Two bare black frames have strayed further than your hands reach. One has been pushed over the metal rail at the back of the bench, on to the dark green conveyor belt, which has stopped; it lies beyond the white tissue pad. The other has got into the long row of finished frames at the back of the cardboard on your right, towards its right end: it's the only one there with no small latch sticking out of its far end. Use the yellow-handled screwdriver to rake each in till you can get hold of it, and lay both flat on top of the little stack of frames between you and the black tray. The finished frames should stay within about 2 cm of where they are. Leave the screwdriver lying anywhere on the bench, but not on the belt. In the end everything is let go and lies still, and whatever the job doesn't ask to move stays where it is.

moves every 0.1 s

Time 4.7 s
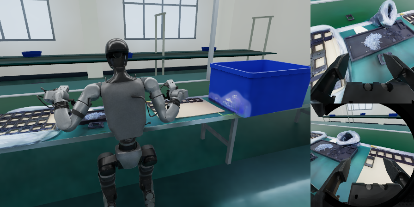C521 R510598548437525573576504565080e517607481 L381603505509557581600496491080e401600445

R499502508499502502500
R499504515499504503500
R498509533497510506500
R496512546496513509500e496508528
R494517557494517511500e491510537
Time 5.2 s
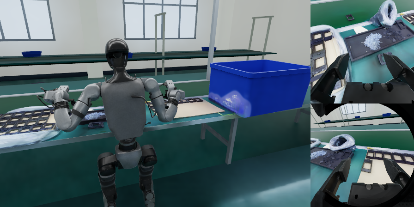C521 R509601560444522580583513555080e515609489 L381603505509557581600496491080e401600445

R493520560492518511500
R491521562491520510490
R490522561490520510490
R487523560488522509486
R485522561487523508491
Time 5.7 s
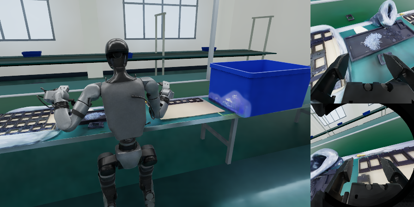C521 R506610588468526591592533523065e503611509 L381603505509557581600496491080e401600445

R481522558484525508487
R479520557483526507490
R476517549481529507485
R476515543480532507489
R473509530479533507487
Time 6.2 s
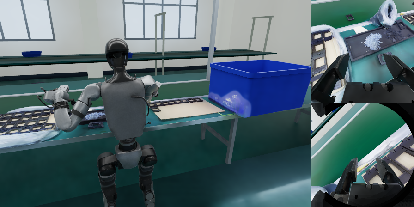C521 R496619609503550586585545471043e481600528 L381603505509557581600496491080e401600445

R473508518477533508492
R472507504477532509494
R470507494478530510500
R474502492485522507500
R478498494491515506500
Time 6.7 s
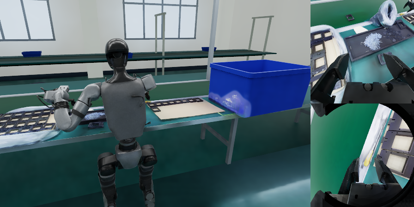C521 R486627608528578556556534425036e471585536 L381603505509557581600496491080e401600445

R487491500498507502500
R491485505502503501500
R493483508504499500500
R493482509504498500500
R493481510505498499500
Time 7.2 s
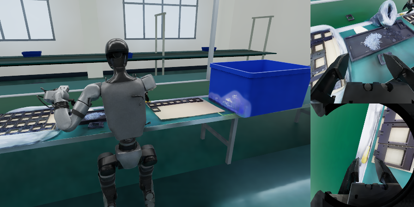C521 R485628606529581551550532420036e471584537 L381603505509557581600496491080e401600445

R493481510505498499500
R495485507504498499500
R497491504
R499495502
R498497501
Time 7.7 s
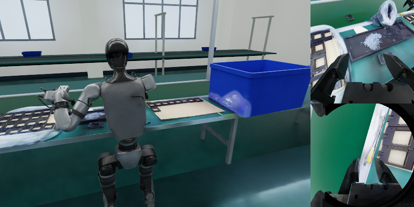C521 R483624608529579554552535422036e471582537 L381603505509557581600496491080e401600445

R499498501
hold
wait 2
R500506500501499498500
R500512500501497496500
R502518500502496494495
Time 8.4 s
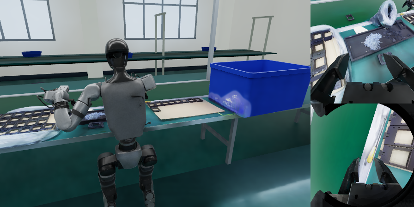C521 R483626609529578556554535424035e471583537 L381603505509557581600496491080e401600445

R502522499501495493495
R502517500501497495500
R501512501500498497500
R504509501
R504510500
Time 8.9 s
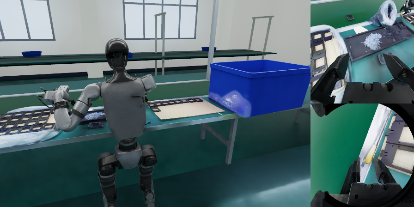C521 R482632609529576558559533427032e473585537 L381603505509557581600496491080e401600445

R503510499
R503508499
R504505499
R503504499
R504503499
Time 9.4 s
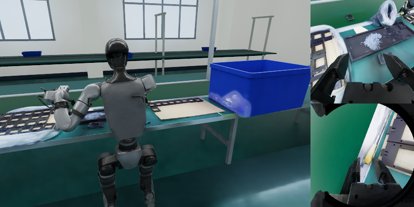C521 R482633609529576558559533427032e475585537 L381603505509557581600496491080e401600445

R504503498
R504502499
R504501499
R501502499
hold
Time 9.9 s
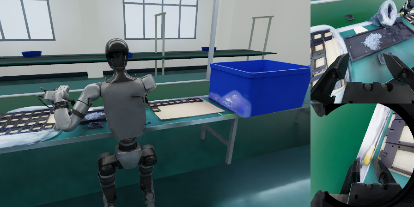C521 R483634609530576558559533426032e475586537 L381603505509557581600496491080e401600445

hold
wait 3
R500500500500498499500
R500501500500496497500
R501501501500491494490
R501501501500488492491
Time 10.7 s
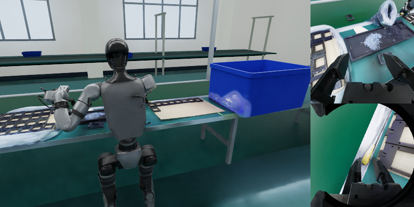C521 R483635608531575559564529429026e474587536 L381603505509557581600496491080e401600445

R501500502500485491492
R499500503501483491500
R499500504501481490495
R499500505502480490500
R500500505502479490500
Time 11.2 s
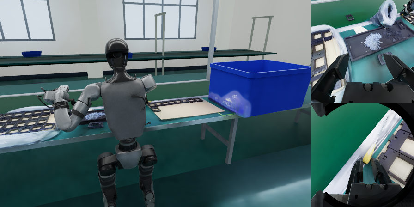C521 R484635607528572563583514447021e473590534 L381603505509557581600496491080e401600445

R500499506503479490500
R500499506502479490500
R500499507503479490500
R500500500500500500500
R500500500500500500500
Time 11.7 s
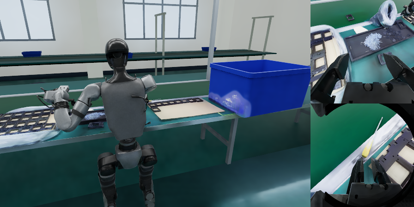C521 R484635607525570567590509456018e473593532 L381603505509557581600496491080e401600445

R495500501499496499500
R497498501
hold
hold
hold
R500495501
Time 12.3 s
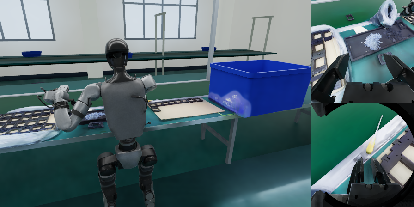C521 R483635607524571567591508459018e473593532 L381603505509557581600496491080e401600445

R500492500
R501487501
R501483503
R505481510502501501508
R511481516503503501508
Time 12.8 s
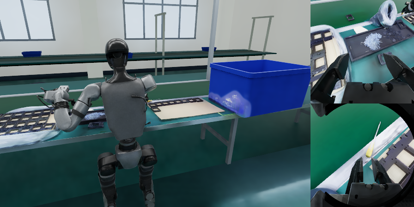C521 R485629609524570568591509459023e473591533 L381603505509557581600496491080e401600445

R512486517503503502508
R506495513501502504500
R505499512501502504505
R505499512502502503500
R502500509502501503500
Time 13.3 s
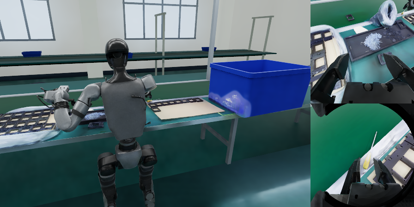C521 R489627614525569568589511456031e478586538 L381603505509557581600496491080e401600445

R501500507501501503500
R500499505501501503500
R499498503
R497498501
R498498501
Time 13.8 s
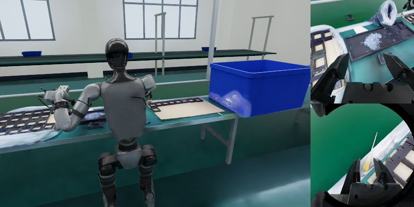C521 R490627616525569568589511456031e480585539 L381603505509557581600496491080e401600445

R498498501
R498498501
R499498501
R499498501
hold
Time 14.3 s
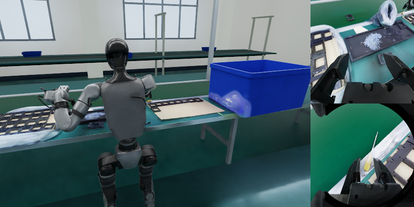C521 R489627616524569568589513456031e480585539 L381603505509557581600496491080e401600445

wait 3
R500503499
R499506498
R498511496500501499500
R497517494499502499500
R498517494
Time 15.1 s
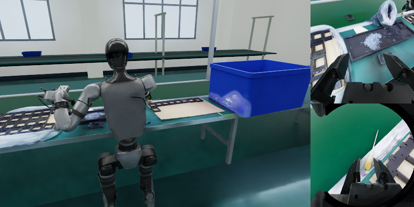C521 R488630615525568569588513455031e480586539 L381603505509557581600496491080e401600445

R498516495
R500513496
R499511496
R501507497
R501505498
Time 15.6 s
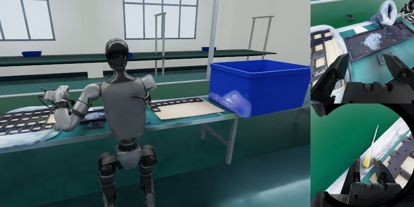C521 R488633614526568568588513454031e480587538 L381603505509557581600496491080e401600445

R500504498
R501503498
R501503498
R500504498
R500503499
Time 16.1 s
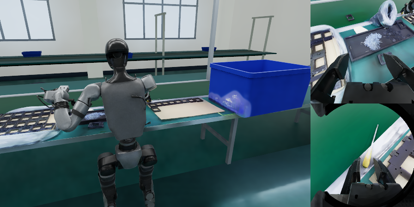C521 R488634614526569568588513454031e480587538 L381603505509557581600496491080e401600445

R500502499
hold
hold
hold
hold
R500501500500499500493
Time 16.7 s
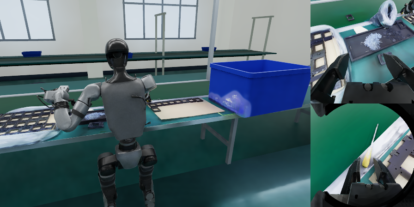C521 R488634613526569568588513454030e480587538 L381603505509557581600496491080e401600445

R500502500500500500493
R500501500500500500471
R500501500500500500475
R500500500500500500485
R500499500500500500485
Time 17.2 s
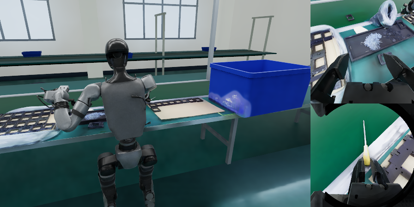C521 R488635613526569568588512454015e480587538 L381603505509557581600496491080e401600445

R500499500500500500485
hold
hold
hold
R500493500
R500486500
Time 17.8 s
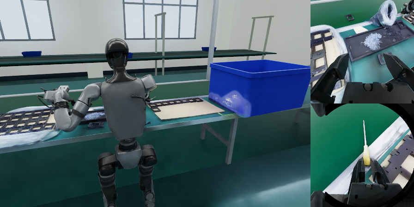C521 R488634613525569568588513454015e480588538 L381603505509557581600496491080e401600445

R504475501500498496490
R510466504500496491490
R524466507500489480490
R536473509500484471490
R549479508498481463490
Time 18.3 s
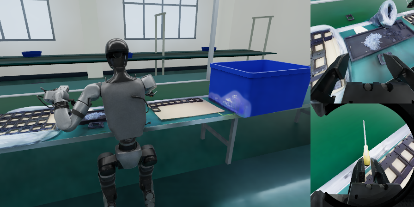C521 R497623615531563571594492466015e481588538 L381603505509557581600496491080e401600445

R552484506496479459490
R550484503492476458490
R550481501491476458490
R548478496488477459490
R549474493486479459490
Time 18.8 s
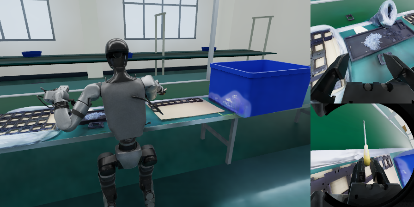C521 R521617615539552576578438503016e497592536 L381603505509557581600496491080e401600445

R542471488483480460490
R545469482481483460490
R540467476478485461490
R532467474477486462490
R531465470476490462490
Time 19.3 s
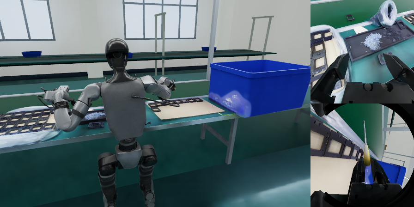C521 R539605606550551570526414544016e517589530 L381603505509557581600496491080e401600445

R528470467474492463490
R524474466475495465490
R522479465475497467490
R515487473480498476490
R512489481486499483490
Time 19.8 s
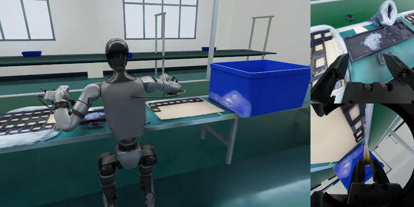C521 R547598592567548557483436575016e529580523 L381603505509557581600496491080e401600445

R509491490495501491490
R508490495500502495490
R508490499503503498490
R508490499503503499490
R509490500504503499490
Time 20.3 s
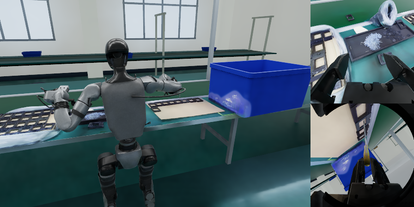C521 R547599590569548555479441578016e530579522 L381603505509557581600496491080e401600445

R508490500504502499490
R507491500503502499490
R504494500
R503496500
R502497500
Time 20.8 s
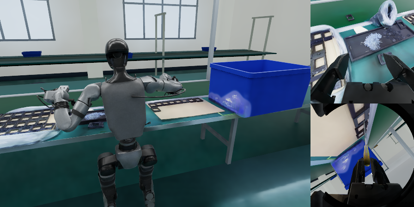C521 R549596590570546555480440577016e530579522 L381603505509557581600496491080e401600445

R501499500
hold
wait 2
R504504503
R509507506
R517514511
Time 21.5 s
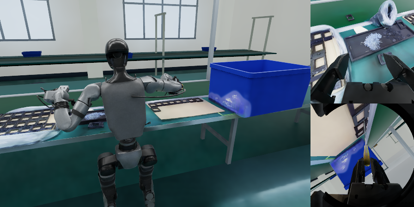C521 R552597592571545555479439577016e530579522 L381603505509557581600496491080e401600445

R521519515499500503490
R520521513
R515522509
R508519504
R503517502
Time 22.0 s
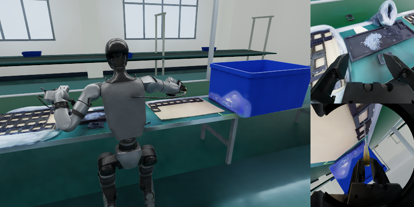C521 R558605596570546554481439577016e527582524 L381603505509557581600496491080e401600445

R500511499500499500490
R500508496499498500490
R502504493500496499490
R503501491500495499490
R503501489500494499490
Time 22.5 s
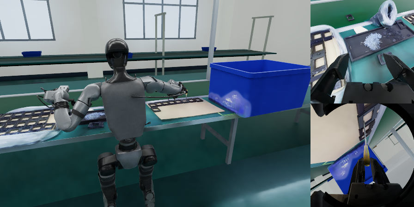C521 R560608593569545557475441577016e529583520 L381603505509557581600496491080e401600445

R502502489500494500490
R502502489501494500490
R503503489501494500490
R503502488500494500490
R504502487500494500490
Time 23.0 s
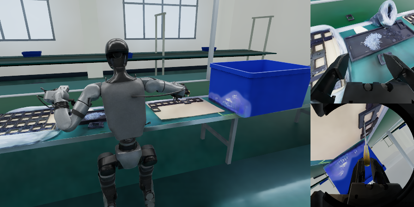C521 R563608587565542563466442574016e534580512 L381603505509557581600496491080e401600445

R505503484500494500490
R506502482501495500490
R506501481501495500490
R507503480500496501490
R508502480500496501490
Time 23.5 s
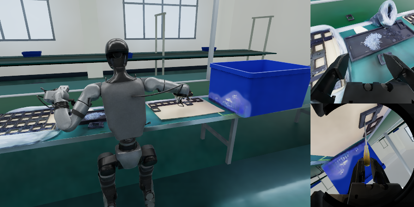C521 R567608579561540569458443570016e538576503 L381603505509557581600496491080e401600445

R508501481501496500490
R507501481501495500490
R507502480501495500490
R504502478501494501490
R501502476501494501490
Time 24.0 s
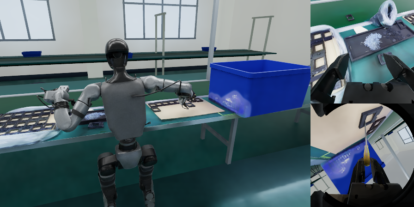C521 R570608570555538574450443566016e540573493 L381603505509557581600496491080e401600445

R495502474502492501490
R491503473502491501490
R487503473501488501490
R484503474501487501490
R481504475501485501490
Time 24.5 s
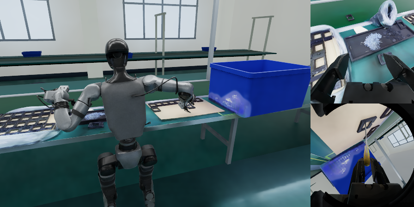C521 R565609559542536583441441555016e539569481 L381603505509557581600496491080e401600445

R478504476502484501490
R478505476502484501490
R478505475501484501490
R482505477501487500490
R485505480500489501490
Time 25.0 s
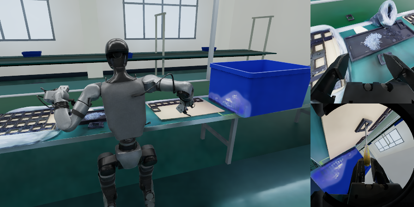C521 R555610551520532593429439536016e536566472 L381603505509557581600496491080e401600445

R492503485499495501490
R498500489
R502488492
R503477493
R504473495
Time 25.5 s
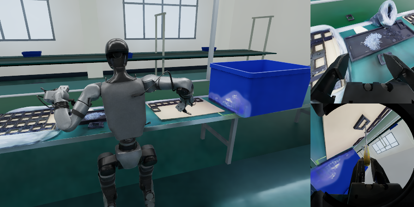C521 R553605549515533593427440533016e535561470 L381603505509557581600496491080e401600445

R503473497
R504484496
R505493495
R506500494500503501490
R507502493499503501490
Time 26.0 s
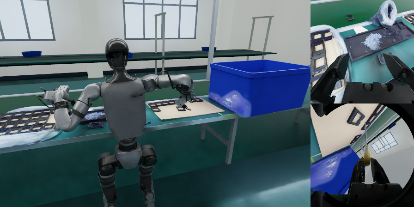C521 R552599550514532594427439532016e534557469 L381603505509557581600496491080e401600445

R507502493499503501490
R507503493498504501490
R506502495499503501490
R504501496
R502501498
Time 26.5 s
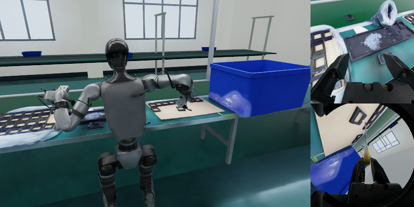C521 R554599548516533593428439534016e533557469 L381603505509557581600496491080e401600445

hold
hold
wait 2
R495499500499499505490
R491498501499497511490
R479497502498493523490
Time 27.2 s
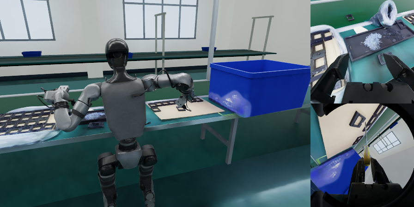C521 R552600547512536593433434534016e533555469 L381603505509557581600496491080e401600445

R469495504497491533490
R463496504495491541490
R459495507494492545490
R459496509493495546490
R460497509492498546490
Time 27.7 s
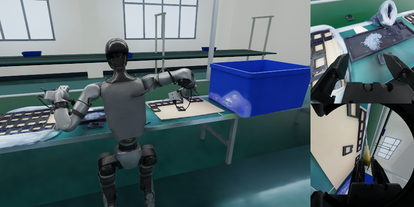C521 R536600550477542588477410537016e535552475 L381603505509557581600496491080e401600445

R461500511491502547490
R462504513490505547490
R463508515488509546490
R464510515487512545490
R464514514486516544490
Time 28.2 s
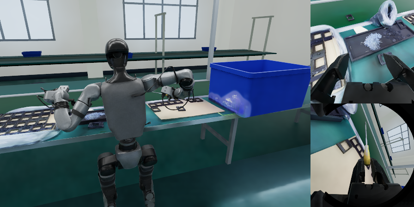C521 R518602556459534585540423550016e538555484 L381603505509557581600496491080e401600445

R466516513485519542490
R467519508483522540490
R467520503481524539490
R467522496478526536490
R467524490476526534490
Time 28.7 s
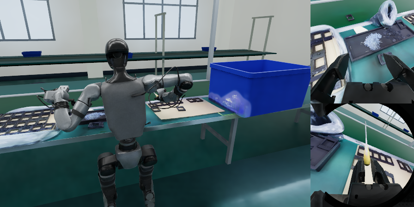C521 R504608560471533590588472539016e540563492 L381603505509557581600496491080e401600445

R466528481474525531490
R466530475473524529490
R466530469472520523490
R467525468474517519490
R472523471478511513490
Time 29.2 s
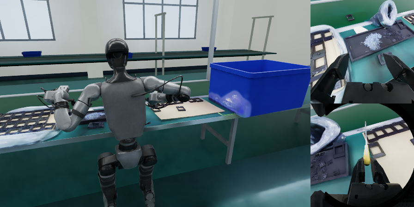C521 R492619552487555582598517505016e538580493 L381603505509557581600496491080e401600445

R476523475482508510490
R484526482489503506490
R488528489494501504490
R494525496
R494521499
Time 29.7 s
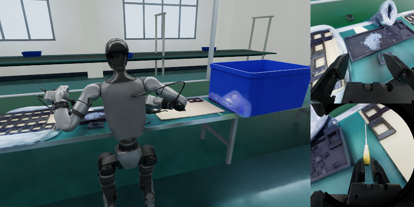C521 R488632546489567574597523493016e534591490 L381603505509557581600496491080e401600445

R494512500503497501490
R494505501503497501490
R494499501502497501490e500500504
R493497500502498501490
R494498499501498501514
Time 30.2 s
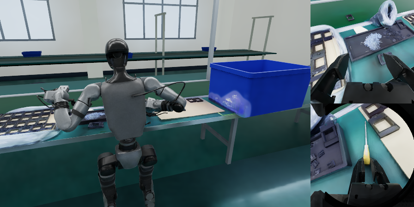C521 R488635547489565575597523494016e533593490 L381603505509557581600496491080e401600445

R494497499501498502513
R494497500501498501510
R495497499
R495498499
R496498499
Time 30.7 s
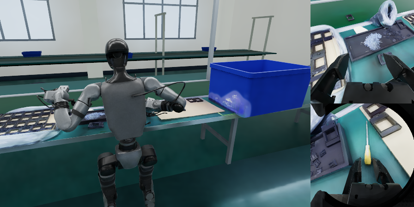C521 R487635546488565575597523495027e533593490 L381603505509557581600496491080e401600445

R498498500
R498498500
R499498501
hold
hold
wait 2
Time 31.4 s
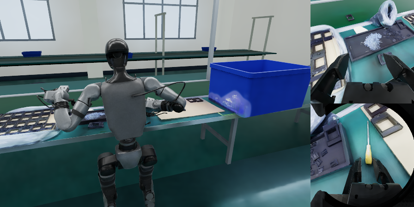C521 R487634546487565575597524496027e533592490 L381603505509557581600496491080e401600445

R500494500
R500488500
R502476502501500500500
R504468504502500500500
R511464519507499499500
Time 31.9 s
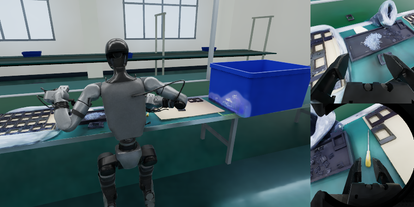C521 R488625548487562577597522499027e535588492 L381603505509557581600496491080e401600445

R517465533511499497500
R529471546514499496505
R538477551515499495505
R551486549513499494517
R558490545511499493514
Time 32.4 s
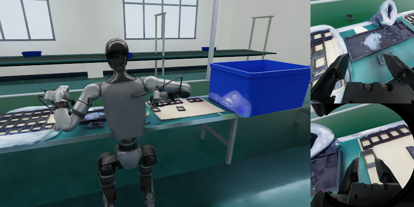C521 R502617564487550585599513508040e539574497 L381603505509557581600496491080e401600445

R567495536507499492523
R571497528504498492516e501486492
R574499517500498493523e501489491
R576500510498498493515
R573505498494499494514
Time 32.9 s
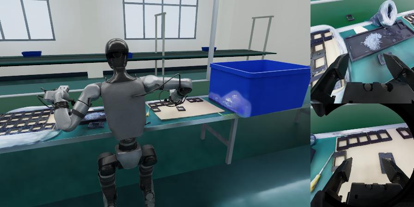C521 R530621570486554583599503514074e540567494 L381603505509557581600496491080e401600445

R570506492492500495507
R553507490493501497500
R541505491495502498500
R524502495498503499500
R516500498499503499500
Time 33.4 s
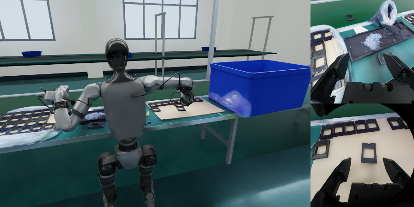C521 R545624566486562577599502516078e540566494 L381603505509557581600496491080e401600445

R510497501500503499500
R509497502501503499500
R509495503502503499500
R508495504502502499500
R507496503
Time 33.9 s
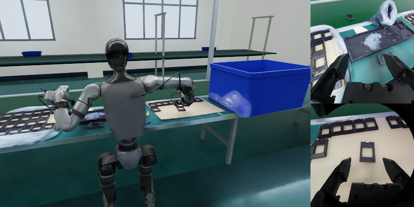C521 R547625566487562577599501515078e540566494 L381603505509557581600496491080e401600445

R504496503
R501497502
R501498501
hold
hold
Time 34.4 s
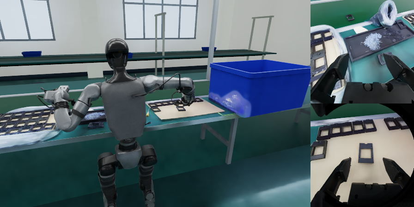C521 R548624566488561578599501514078e540567494 L381603505509557581600496491080e401600445

hold
hold
R500503502
R500506504
R500514505499501499500
R501520505
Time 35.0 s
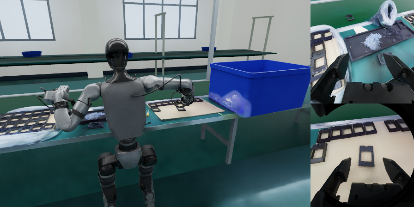C521 R547625569487559580599502514078e540569496 L381603505509557581600496491080e401600445

R501523504497501499500
R503524502496501498500
R502522500496500498500
R502520500497500498500
R501516499497499499500
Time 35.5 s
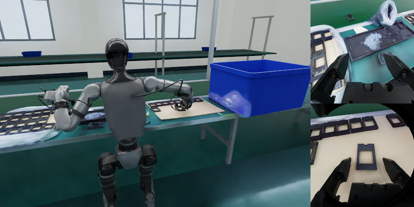C521 R547632572489560579599502512078e539576499 L381603505509557581600496491080e401600445

R500512499
R500508498
R499506498
R498504498499499499460
R498503499499499499460
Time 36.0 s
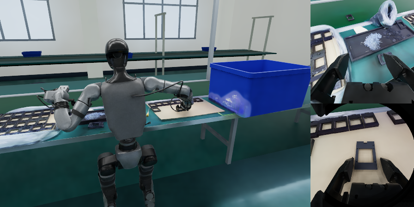C521 R548634572489561579599502512059e539578500 L381603505509557581600496491080e401600445

R498502499499499499460
R498502499499499499460
R498502499499499499460
R499502499499499499460
R499502499
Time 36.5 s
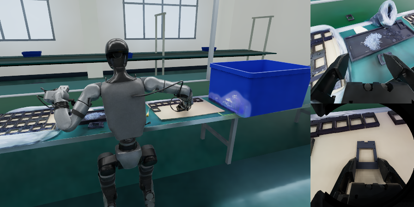C521 R547634572489561579599501513052e539578500 L381603505509557581600496491080e401600445

R499502499
R500502498
R500502499
hold
R501502498
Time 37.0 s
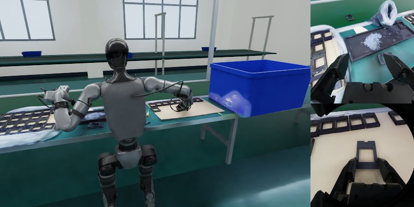C521 R547634573489561579599501514052e539578500 L381603505509557581600496491080e401600445

R501501498
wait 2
R500494500
R500488500
R496474500502499502490
R490461503506498504490
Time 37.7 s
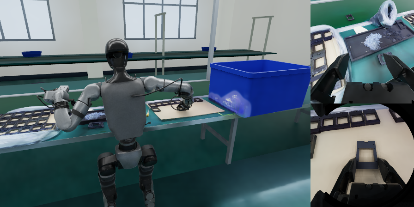C521 R548632569489565575599500515052e539574498 L381603505509557581600496491080e401600445

R472452507515491507490
R455452507521486511490
R439456503524480513490
R432462496523477512490
R428470491519474510490
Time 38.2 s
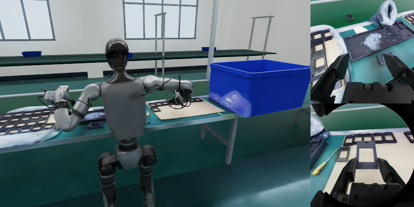C521 R527618566462544581592509538052e540570491 L381603505509557581600496491080e401600445

R428476486515474508490e498514486
R429484481511474507490e498514490
R429487478509473505490
R429489476508472503490
R429491473506473504490
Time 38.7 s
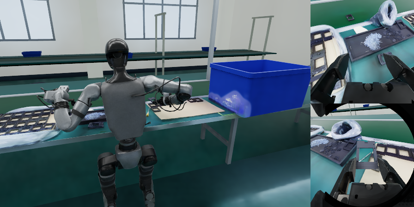C521 R498615557430532564570510571052e540574489 L381603505509557581600496491080e401600445

R429492471505472503490
R430493469504472502490
R432496465503471499490e497515515
R433496464503471497490e495518520
R437498463503470494490
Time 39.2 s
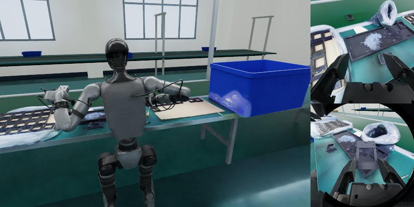C521 R468613544410531530533504594051e538580497 L381603505509557581600496491080e401600445

R439499461502469491490
R447504460501471487490
R453508457500472484490
R463514458499474483490
R468517458499475482490
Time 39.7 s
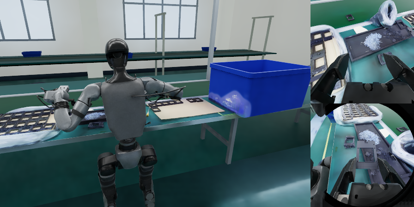C521 R446615530413549494491497600051e530586516 L381603505509557581600496491080e401600445

R479518464498481484490
R486514472499486488490
R495509482498492493490
R496501489499496499490
R497496494
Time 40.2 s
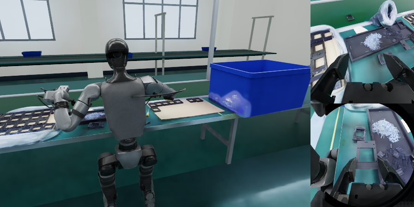C521 R443621522424563482477501597051e522590525 L381603505509557581600496491080e401600445

R496494495500498503490
R495493495500497503490
R495493495500497503490
R496494496500498503490
R497496497
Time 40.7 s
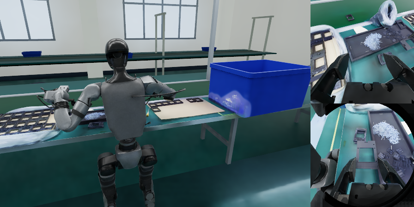C521 R442620521423561481476501597051e522590525 L381603505509557581600496491080e401600445

R498497499
hold
hold
hold
hold
R493501498500501500490
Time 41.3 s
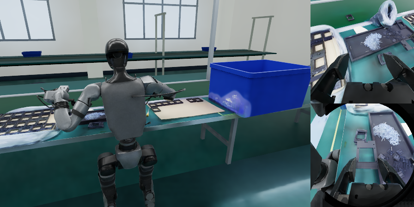C521 R441619521423560480476501597051e520591525 L381603505509557581600496491080e401600445

R486502494500502500490
R472506486500504499490
R464510483500506498490
R457514479500508497490
R457518482500509495490
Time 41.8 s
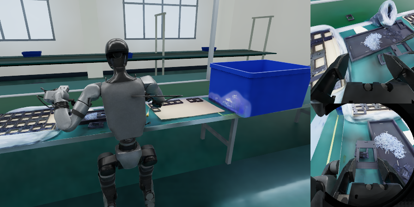C521 R424620514419557485483501598051e504601527 L381603505509557581600496491080e401600445

R462520483501507496490
R471525488502506495490
R484527495503505496490
R491524497501503498490
R498518500
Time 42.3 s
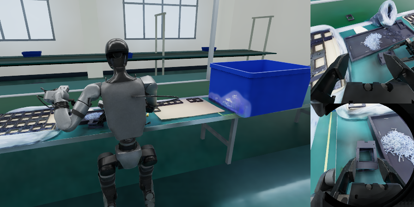C521 R415629510422561492490501600051e492607522 L381603505509557581600496491080e401600445

R499511500
R499505498
R500503498
R500502498
R500502498
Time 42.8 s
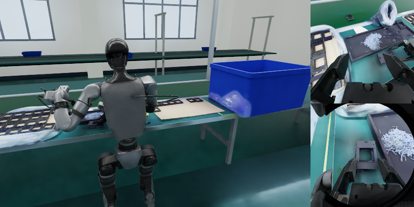C521 R414631510421561492491501600051e492607522 L381603505509557581600496491080e401600445

R501502498
R501502498
R501502499
R501501499
hold
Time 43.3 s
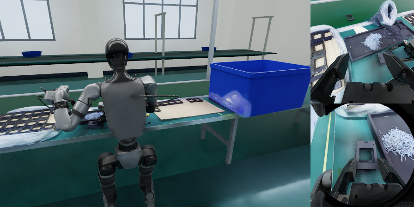C521 R414631510421561492491500600051e492607522 L381603505509557581600496491080e401600445

hold
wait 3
R501501499500499500517
R500501499500499500517
R500501500500500500514
R497497503
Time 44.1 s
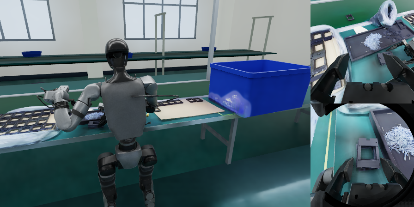C521 R415632509423563491489501599066e493607522 L381603505509557581600496491080e401600445

R497496502
R498496502
R498497502
R499498501
hold
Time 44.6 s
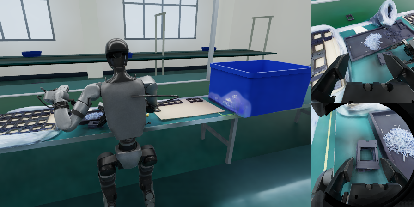C521 R415631509422561491490501599066e492607522 L381603505509557581600496491080e401600445

R500493500
R500489500
R504479504499500501500
R507471507498500502500
R517466519497502506500
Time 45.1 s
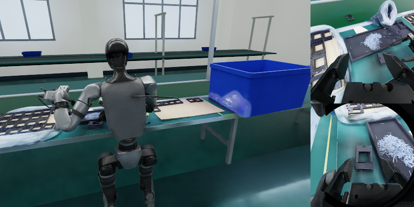C521 R416623512419558493491501600066e494606522 L381603505509557581600496491080e401600445

R526466529495503509500
R536470538494505511508
R538471538493505513508
R543475540494507513507
R545478541495507512500
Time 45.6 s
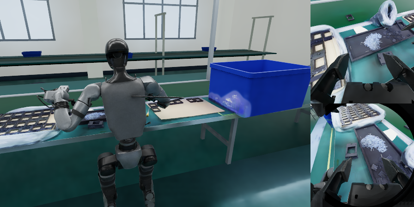C521 R434614528412547496501510600075e516599521 L381603505509557581600496491080e401600445

R549482541498508510500
R551484543499508509500
R555486541502508508500
R558486541503508508500
R561487537505509506500
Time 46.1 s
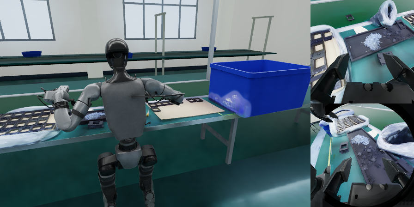C521 R457610544407537505511515598076e532589508 L381603505509557581600496491080e401600445

R563487535506509506500e511492474
R565487530507509505500e507496476
R568488527507510504500
R571488523507511502500
R571488519507512502500
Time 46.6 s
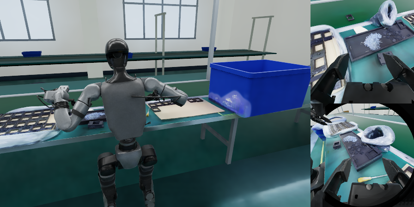C521 R485607554407530520524509597076e536587498 L381603505509557581600496491080e401600445

R569487515508512502500
R567487510508512502500
R553488507506511501500
R540490505505509501500
R522492503503505501500
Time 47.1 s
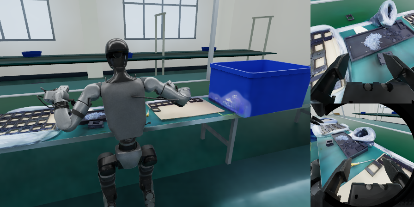C521 R507604557410526535537502593076e536586495 L381603505509557581600496491080e401600445

R513494503502503501500
R506494502
R504495502
R504495501
R504495501
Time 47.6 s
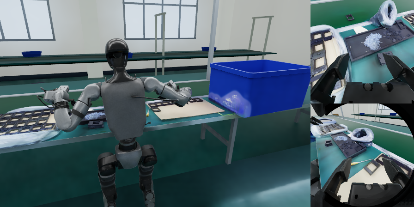C521 R508603557410525536538501593076e536586495 L381603505509557581600496491080e401600445

R503497501
R502498501
hold
hold
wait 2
L506496504500506501500
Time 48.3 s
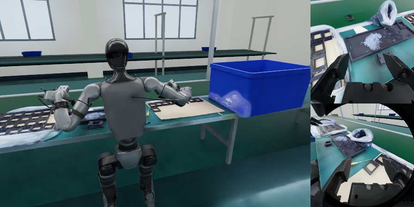C521 R509602558410525537539501592076e537586495 L381602505510558581600496491080e400599445

L513492509500511502500
L528484519501524504500
L541478525501533505500
L552475528502539506500e466476523
L557476527502539506500e467473529
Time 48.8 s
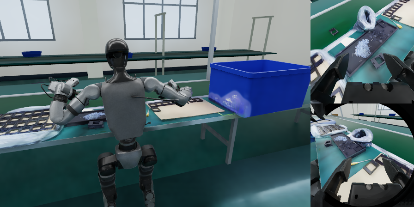C521 R509602558410525537539501592076e537586495 L395593514536558573587506452080e389594453

L562480525503536503492
L562483523504532502492
L562491518502526499489
L560496516501522499493e488483543
L558502513500517498490e492484540
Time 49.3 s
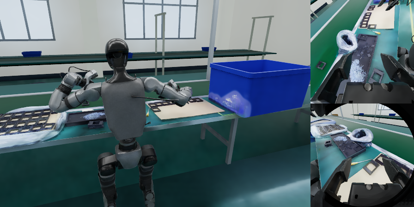C521 R509602558410525537539501592076e537586495 L421585526561554558558519421066e380586473

L557504511499514497493
L554504512500508496491
L550509511498504497494e500481531
L548513513498499495492e503483529
L546513517499495493494
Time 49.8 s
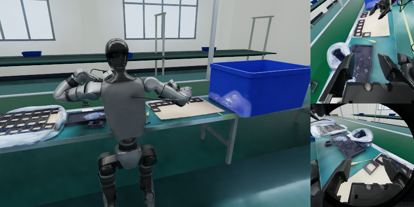C521 R509602558410525537539501592076e537586495 L443587532567550555552522417053e381579489

L547519517497490492491
L544522518496486492493
L541528518492479493491
L539530518490475493493
L537536518484471494492
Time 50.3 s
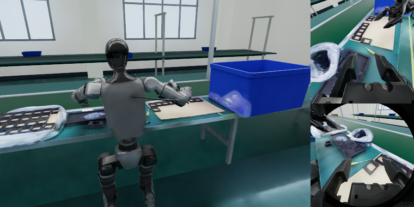C521 R509602558410525537539501592076e537586495 L465597539559547565572505431039e396588508

L535539520480469495495
L534543522476469496500e558523516
L535545522475471497500e556518508
L531543522476474497500
L530539520478478497500
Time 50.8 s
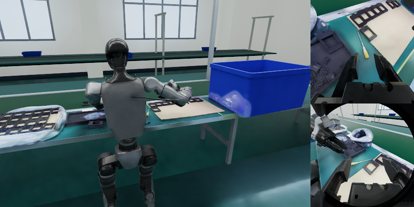C521 R509602558410525537539501592076e537586495 L481617546536569562593480469035e420598514

L520528518484484498500
L517518513489489498500e528505495
L508507508495494499500e516505495
L504498506
L501493505
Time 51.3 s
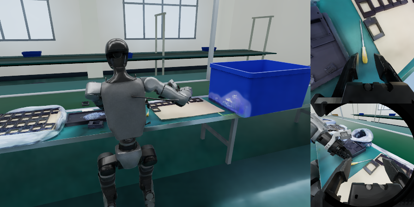C521 R509602558410525537539501592076e537586495 L485625549529578556596475486035e429600512

L503493502503501499500
L504493502503501499500
L504493501503501499500
L504493501
L503494500
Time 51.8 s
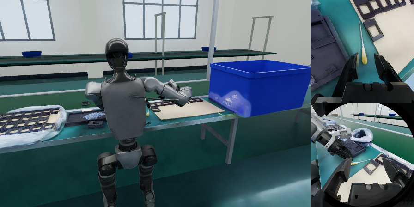C521 R509602558410525537539501592076e537586495 L485624550529577557596475485035e429600513

L502496500
L502498500
hold
hold
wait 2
L500507497
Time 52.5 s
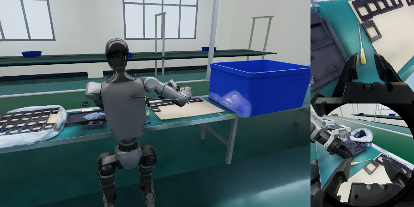C521 R509602558410525537539501592076e537586495 L486623550530576558595475484035e429600512

L501513495500500502500
L503522490501500504494
L504527488501500505494
Re500499500 L504520491501500503495e505510490
L502516495e503508491
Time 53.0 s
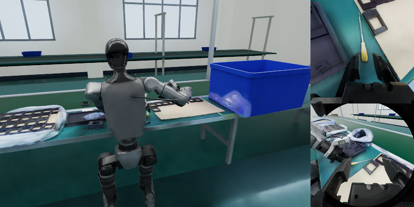C521 R509602557410525537539501592076e537586495 L487631547526577559597479485029e431603509

L502515496502500501500
Re500500500 L501511496e499503497
L501509496
L501508496
L501507496
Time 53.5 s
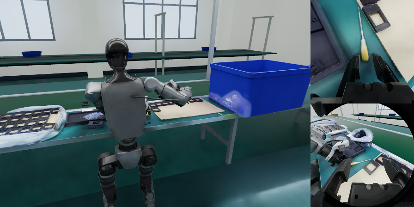C521 R509602557410525537538501592076e537586495 L488634546525576560597480484029e431605508

L500505498
L500503498500500500472
L500503498500500500472
L500503498500501500485
L500503497499501500485
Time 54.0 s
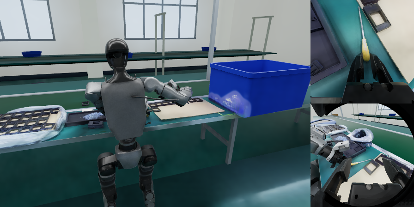C521 R509602557410525537538501592076e537586495 L487635546525575561597480484016e431605508

L500503497499501500485
L500503497
L500502498
L500502498
L500502499
L500502499
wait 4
L499496500
L499492501498500500490
L498481505497500501490
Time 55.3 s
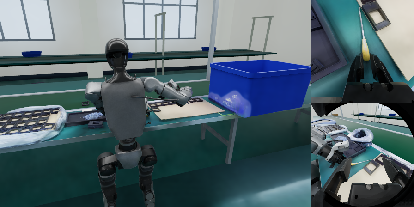C521 R509602557410525537538501592076e537586495 L487634545525577559597481483016e430604508

L497470511496500500490
L495461519500503500490
L492460523503506500490e498484514
L484458531511512503490e489483515
L476457539518517506490
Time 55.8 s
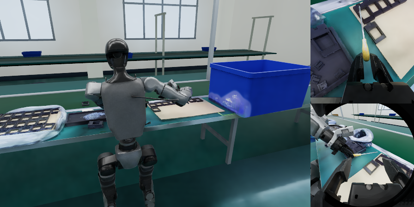C521 R509602557410525537538501592076e537586495 L482621555527575560596488473016e428597515

L472453544524520510490
L473451542524521511490
L470451540523518514490
L469450537521517517490e480461511
L461453535518512520490e481461507
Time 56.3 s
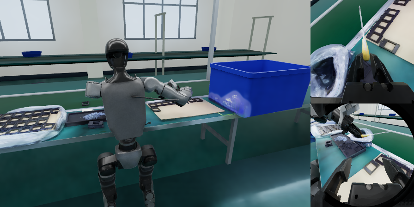C521 R509602557410525537538501592076e537586495 L468604571531562572581522446016e415581521

L455455534516509522490
L444461533514504524490
L443466528512502525490
L442474522509501526490
L439475521508500528490
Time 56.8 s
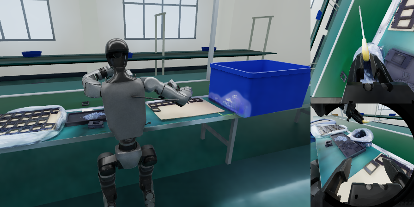C521 R509602557410525537538501592076e537586495 L443593582513561578562557446016e406565520

L439480518506501528490
L436481518506500529490
L435485515505500529490
L438486514504501530490
L436490511503501531490
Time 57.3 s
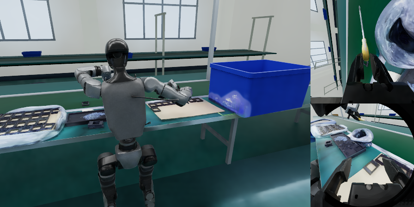C521 R509602557410525537538501592076e537586495 L414593586486561578530578444016e399556515

L435491510502502532490e488496490
L433493507500502533490e487499490
L433494506499503534490
L434499502496504535490
L433502500494505535490
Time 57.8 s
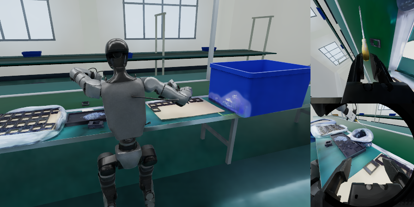C521 R509602557410525537538501592076e537586495 L386598585462556574489577437016e394557511

L436503498492506535490
L439504497491506534490
L453499498494504527490
L466493500497503520490
L481487504501502511490e496504497
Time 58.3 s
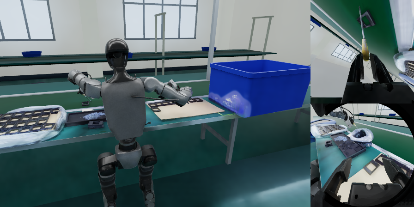C521 R509602557410525537538501592076e537586495 L366606582447550569458555428016e392560510

L491484506503502506490e497502497
L496482508504501503490
L498480509505501502490
L498481508505500501490
L498482508505500501490
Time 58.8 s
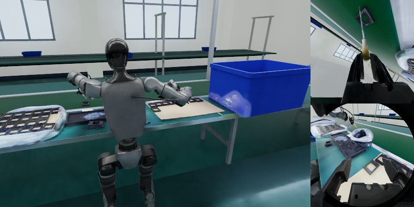C521 R509602557410525537538501592076e537586495 L365605582447548570455554429016e392561510

L498485506505500501490
L498489504503500501490
L500494502
L500497501
hold
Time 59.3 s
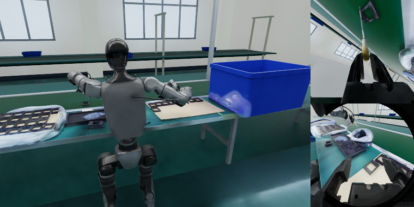C521 R509602557410525537538501592076e537586495 L365602583446546571455556430016e392561510

hold
L496502501
L492505502
L484510504
L480517505
L478517504
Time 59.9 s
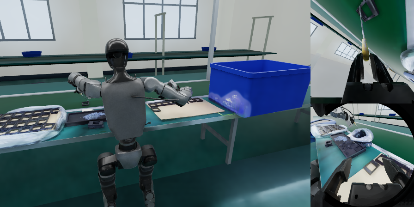C521 R509602557410525537538501592076e537586495 L359605585446545571454556431016e392564511

L480516504
L486516502
L491517500
L496514497
L499510497
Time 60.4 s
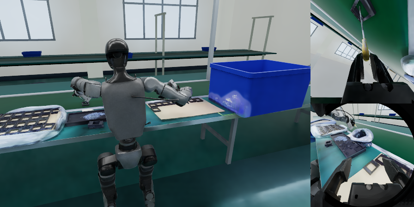C521 R509602557410525537538501592076e537586495 L356610587447544572454556432016e394571512

L503509494
L505508492
L509509490
L510509489
L510508489
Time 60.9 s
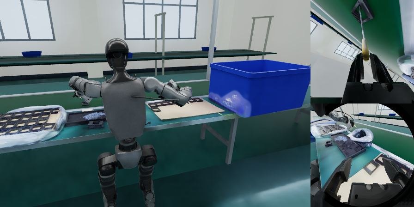C521 R509602557410525537538501592076e537586495 L358611584446543572455558432016e392569511

L511508490
L513509488
L516509486
L519509483
L521510482497500500490
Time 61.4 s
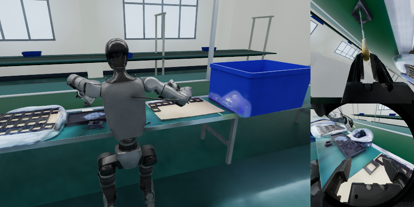C521 R509602557410525537538501592076e537586495 L364611580446543572455558432016e390566509

L522510482
L522510482e496502495
L521510481497500499490e495502495
L521509482
L519510484497501498490
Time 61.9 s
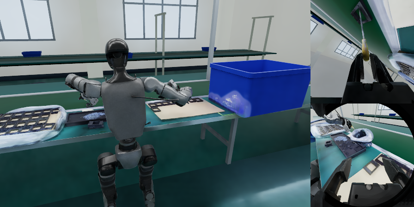C521 R509602557410525537538501592076e537586495 L371611573445542572455558432016e389565508

L514510486497501499490
L509507490496501499490
L505504493496501499490
L503493494497501499490
L503482496
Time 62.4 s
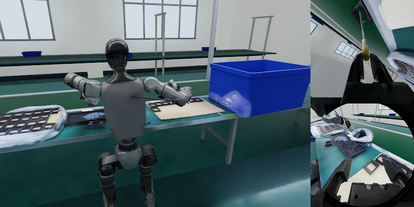C521 R509602557410525537538501592076e537586495 L373608571446543572456558431016e388563506

L503477497
L504482497497501500490
L503494496496501500490
L503502497496501499490
L503506497497501499490
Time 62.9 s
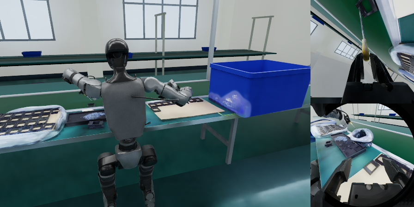C521 R509602557410525537538501592076e537586495 L374601571446544571455557431016e388557504

L502505498
L502504498
L502504498
L502504498
L500503499
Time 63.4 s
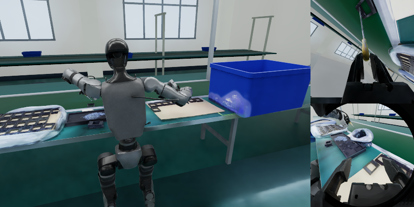C521 R509602557410525537538501592076e537586495 L374602570446545571455556431016e388557504

L500502499
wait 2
L503497499503498496490
L506492499506497491490
L515482498511493479490
L522473497516491470490
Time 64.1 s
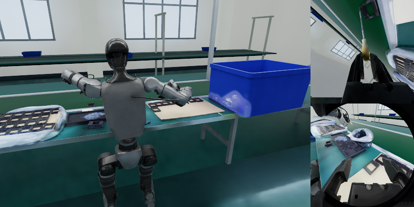C521 R509602557410525537538501592076e537586495 L376599569449547572468567433016e386557502

L534468496518491462490
L540466494518492458490
L550473490512497456490
L559476489509502456490
L566486484502508458490
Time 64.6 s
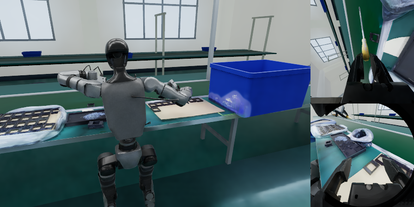C521 R509602557410525537538501592076e537586495 L394590565475560576522580444016e383559497

L569494480497511459490
L567501475493513462490e497523501
L566507471490515465490e498527503
L560510466488514469490
L555515463486514472490
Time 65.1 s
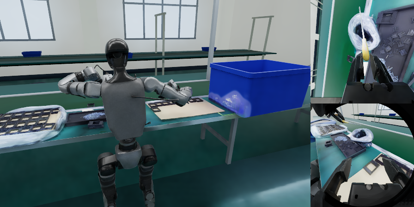C521 R509602557410525537538501592076e537586495 L421596552524573564547549427016e382570497

L548522459484512476490
L542529456481510479490e499521493
L537533454479509482490e498517491
L536536452477508483490
L534539450476507485490
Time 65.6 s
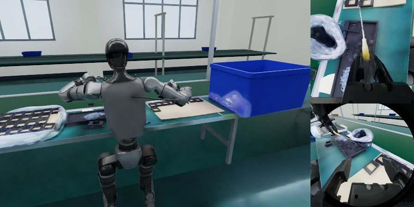C521 R509602557410525537538501592076e537586495 L437611534551577537547510412016e382581494

L533538448476506486490
L525535456481504490490
L522533464485504491490e502518486
L513530479492503495490e502514487
L508529489496502497490
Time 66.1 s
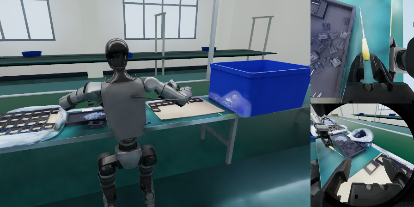C521 R509602557410525537538501592076e537586495 L445627519562577516544483412016e384590489

L505525494
L504521496
L504514496
L505508496
L505503495500502498490
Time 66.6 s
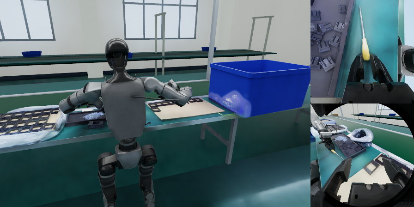C521 R509602557410525537538501592076e537586495 L445634520562577517544484412016e384593486

L505501494
L504500494498502498514
L504499494498501498513
L504499494498501498510
L504499494
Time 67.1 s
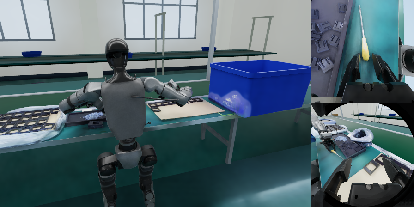C521 R509602557410525537538501592076e537586495 L446635519562577516544484411027e384593486

L504499495
L503499496
L502499498
L502499498
hold
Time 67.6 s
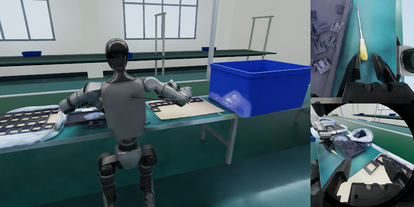C521 R509602557410525537538501592076e537586495 L446634519563576515543483411027e384593486

hold
hold
hold
L499495500
L499490500
L497478502
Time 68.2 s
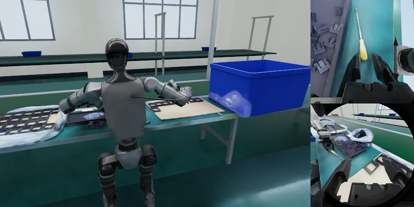C521 R509602557410525537538501592076e537586495 L447632518564576515542482411027e384592486

L495469504501498501500
L485464511501493501500
L477464517501489501500
L465466528502482502500
L457467536502477502500
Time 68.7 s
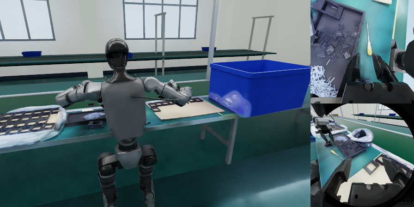C521 R509602557410525537538501592076e537586495 L437618524558578525555486418027e381584487

L450471540502472502508
L447474542503470501508
L446478542504469501514
L443481544505469501510
L443486546506469500514
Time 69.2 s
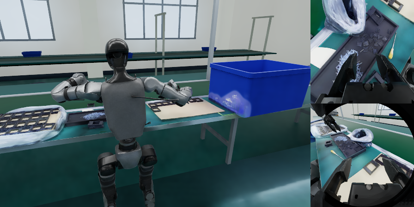C521 R509602557410525537538501592076e537586495 L416610540540578548584489447045e379577484

L442491548507469500510
L443497553509469500514
L446502555510470500509
L450508556510472501513
L451511557510473502510
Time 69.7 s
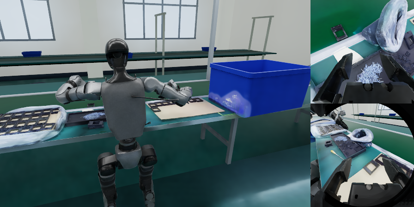C521 R509602557410525537538501592076e537586495 L397613562518571568598491484066e381581491

L454514558510474503513
L453515556510474504509
L460517552510476505508
L463518546509477507500
L467515538508480509500
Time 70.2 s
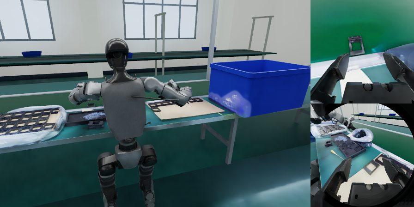C521 R509602557410525537538501592076e537586495 L384623585492563577598493516079e391587505

L477513532507483508500
L482508522506488507500
L482503514505491507500
L486496508503495506500
L492492506502498504500
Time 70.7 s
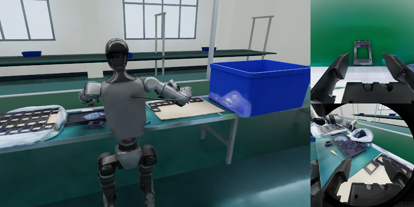C521 R509602557410525537538501592076e537586495 L379629591476559577595498531079e400588513

L495490504502500503500
L498491504502501503500
L499490505502501503500
L498491504502501503500
L499493503
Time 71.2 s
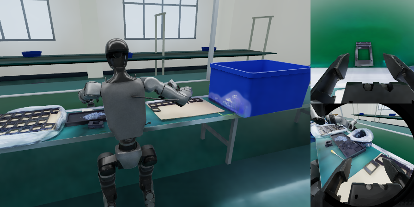C521 R509602557410525537538501592076e537586495 L378628592475558578595499531079e400587513

L499495503
L500496502
L499498501
hold
hold
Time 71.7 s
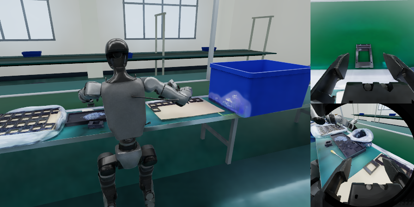C521 R509602557410525537538501592076e537586495 L378627592475556579595500531079e400587513

hold
L500509497499499499500
L500517495
L500524494499498499500
L499528492
L499523493
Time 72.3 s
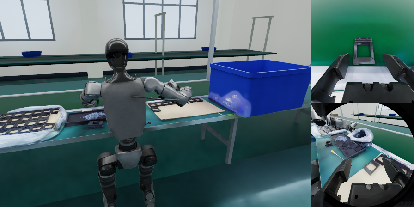C521 R509602557410525537538501592076e537586495 L379634591474558578595499532079e402589514

L497517493
L499509496
L500506497
L501506497498500500460
L501506497498500500460
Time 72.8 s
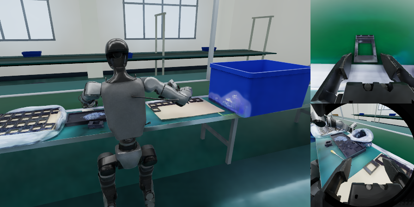C521 R509602557410525537538501592076e537586495 L378636590473556578595499533059e403590514

L500506497498500500460
L501506497498500500460
L501506497498500500460
L501505497498500500460
L501505497
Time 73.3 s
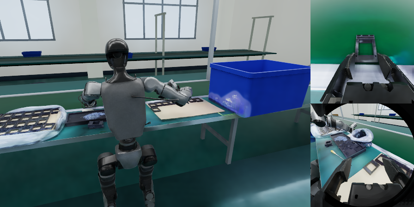C521 R509602557410525537538501592076e537586495 L378636590473556578595500533052e403590514

L501505497
L501505497
L501504498
L501504498
L500503498
L500503498
L501503498
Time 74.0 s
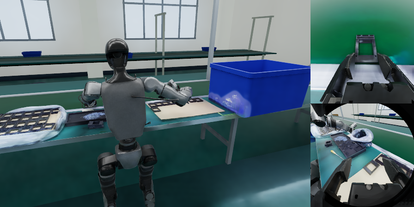C521 R509602557410525537538501592076e537586495 L378636590473556578595500533052e403590514

L500503499
L500503499
L499503498
L500502498
L500502498
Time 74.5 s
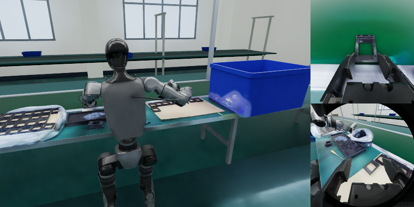C521 R509602557410525537538501592076e537586495 L378636590473556578595500532052e403590514

L500503498
L500502499
L500502499
L499497500
L500492502
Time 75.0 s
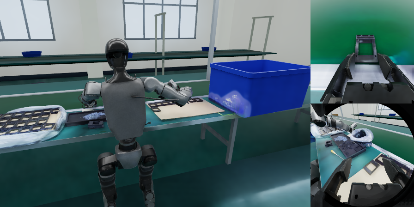C521 R509602557410525537538501592076e537586495 L378636590473557578595500532052e403590513

L499482502
L498472504
L498464502
L500458502504500500490
L505451501508509499490
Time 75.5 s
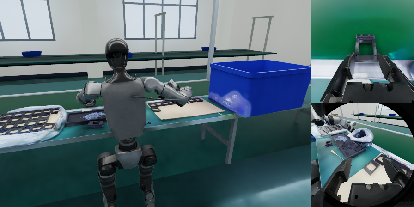C521 R509602557410525537538501592076e537586495 L377631586474563573595503531052e396589509

L504447497511515499490
L505450484513527499490
L516453479515539497490
L516455466516543498490
L522459460515546498490
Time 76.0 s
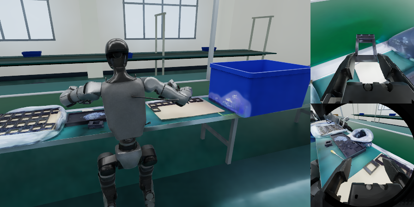C521 R509602557410525537538501592076e537586495 L379622571512559580599496487052e383585491

L530465453513546498490
L529465450513544499490e491489461
L529468448512541499490e495490465
L527466449513539500490
L525464450515538502490
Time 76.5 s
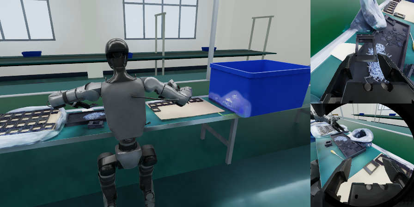C521 R509602557410525537538501592076e537586495 L390619543560554559574491434052e379581474

L528472448513538501490
L532478448512538499490
L531482449513537500490
L528491451512535500490
L526498452511533501490e502500488
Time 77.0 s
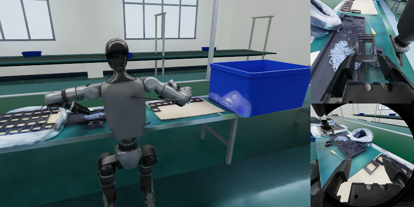C521 R509602557410525537538501592076e537586495 L403618517584548524532491406052e379577466

L519507464509526505490
L513512475508519509490
L505509491508512510490
L502507499507506509490
L500501504506503505490
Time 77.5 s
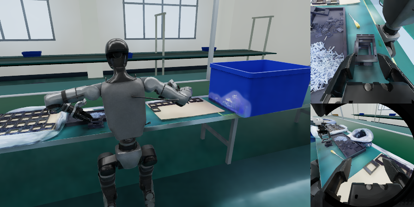C521 R509602557410525537538501592076e537586495 L407625507583555508513495401052e380578463

L500496505506503503490
L499494505506502502490
L499493506506502501490
L499492506506502501490
L499492506506502501490
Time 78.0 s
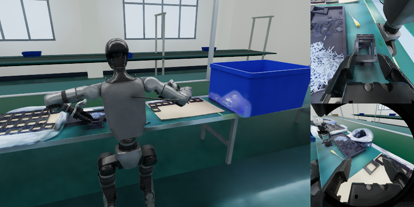C521 R509602557410525537538501592076e537586495 L407625507582556508512496401052e380578463

L499493505505502501490
L500495504503501500490
L500497502
L500498501
hold
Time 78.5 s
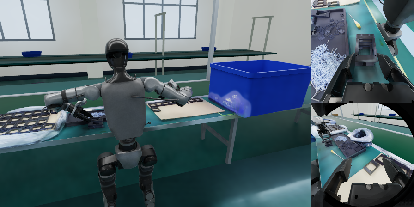C521 R509602557410525537538501592076e537586495 L407624508582556509511500401052e380578464

hold
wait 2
L499504500
L498507501
L497513501
L497517498
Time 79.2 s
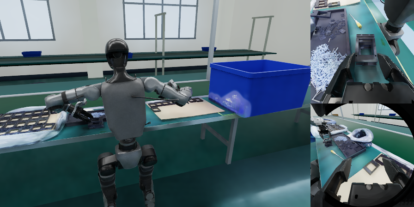C521 R509602557410525537538501592076e537586495 L407626509583555510511501401052e380580464

L498515497
L498512497
L499507498
L499505498e499498503
L500503498499501501514
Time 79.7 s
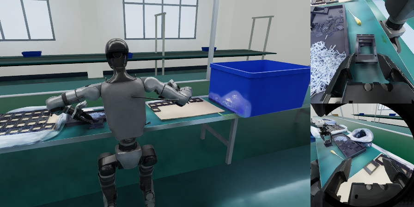C521 R509602557410525537538501592076e537586495 L406628509582556509510501401052e380583465

L500503497499500500514
L501503498499499500512
L500502499
L500502499
L500501499
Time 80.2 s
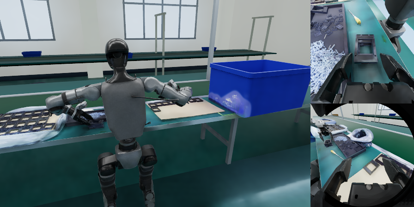C521 R509602557410525537538501592076e537586495 L406629509582556509511500401065e380582465

hold
hold
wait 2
L500496500
L499492500
L495479502501497496500
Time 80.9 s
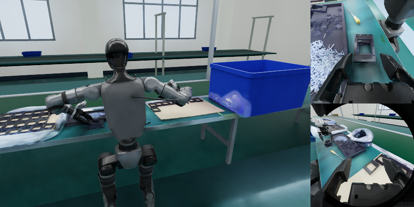C521 R509602557410525537538501592076e537586495 L406628508582557508511499401065e380580465

L490468506502495493500
L480460510503492491511
L472457515504490490511
L472465513503490491511
L477473511502492493506
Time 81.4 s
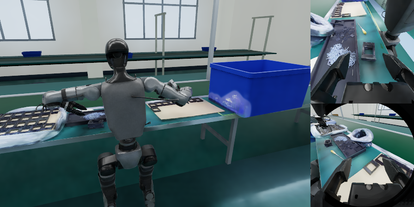C521 R509602557410525537538501592076e537586495 L397613512587546519521499402078e379575465

L487485506501496496500
L493494502
L498503497
L498502498
L497500499
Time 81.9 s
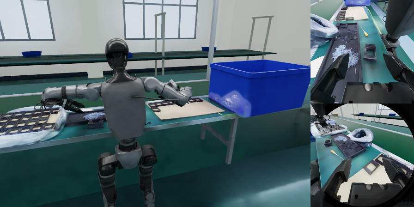C521 R509602557410525537538501592076e537586495 L395611513588544520523499403079e378572468

L498500500
L498499501e500503497
Le501504496
Le501504496
Le501504496
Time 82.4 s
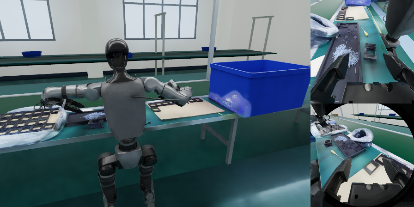C521 R509602557410525537538501592076e537586495 L395611513587544521523499403079e378572468

Le501504496
Le501504496
Le501504496
Le501504496
Le501504496
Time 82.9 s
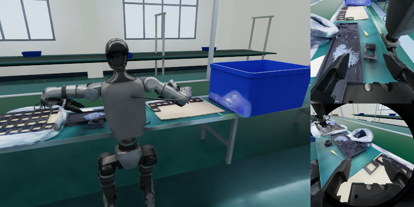C521 R509602557410525537538501592076e537586495 L395611513587544521523499403079e378572468

Le501504496
Le501504496
Le501504496
Le501504496
Le501504496
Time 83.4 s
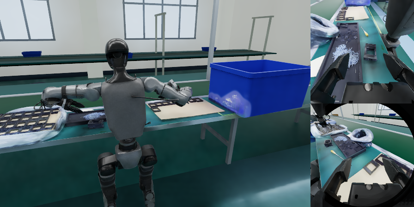C521 R509602557410525537538501592076e537586495 L395610513587544521523499403079e378572468

done
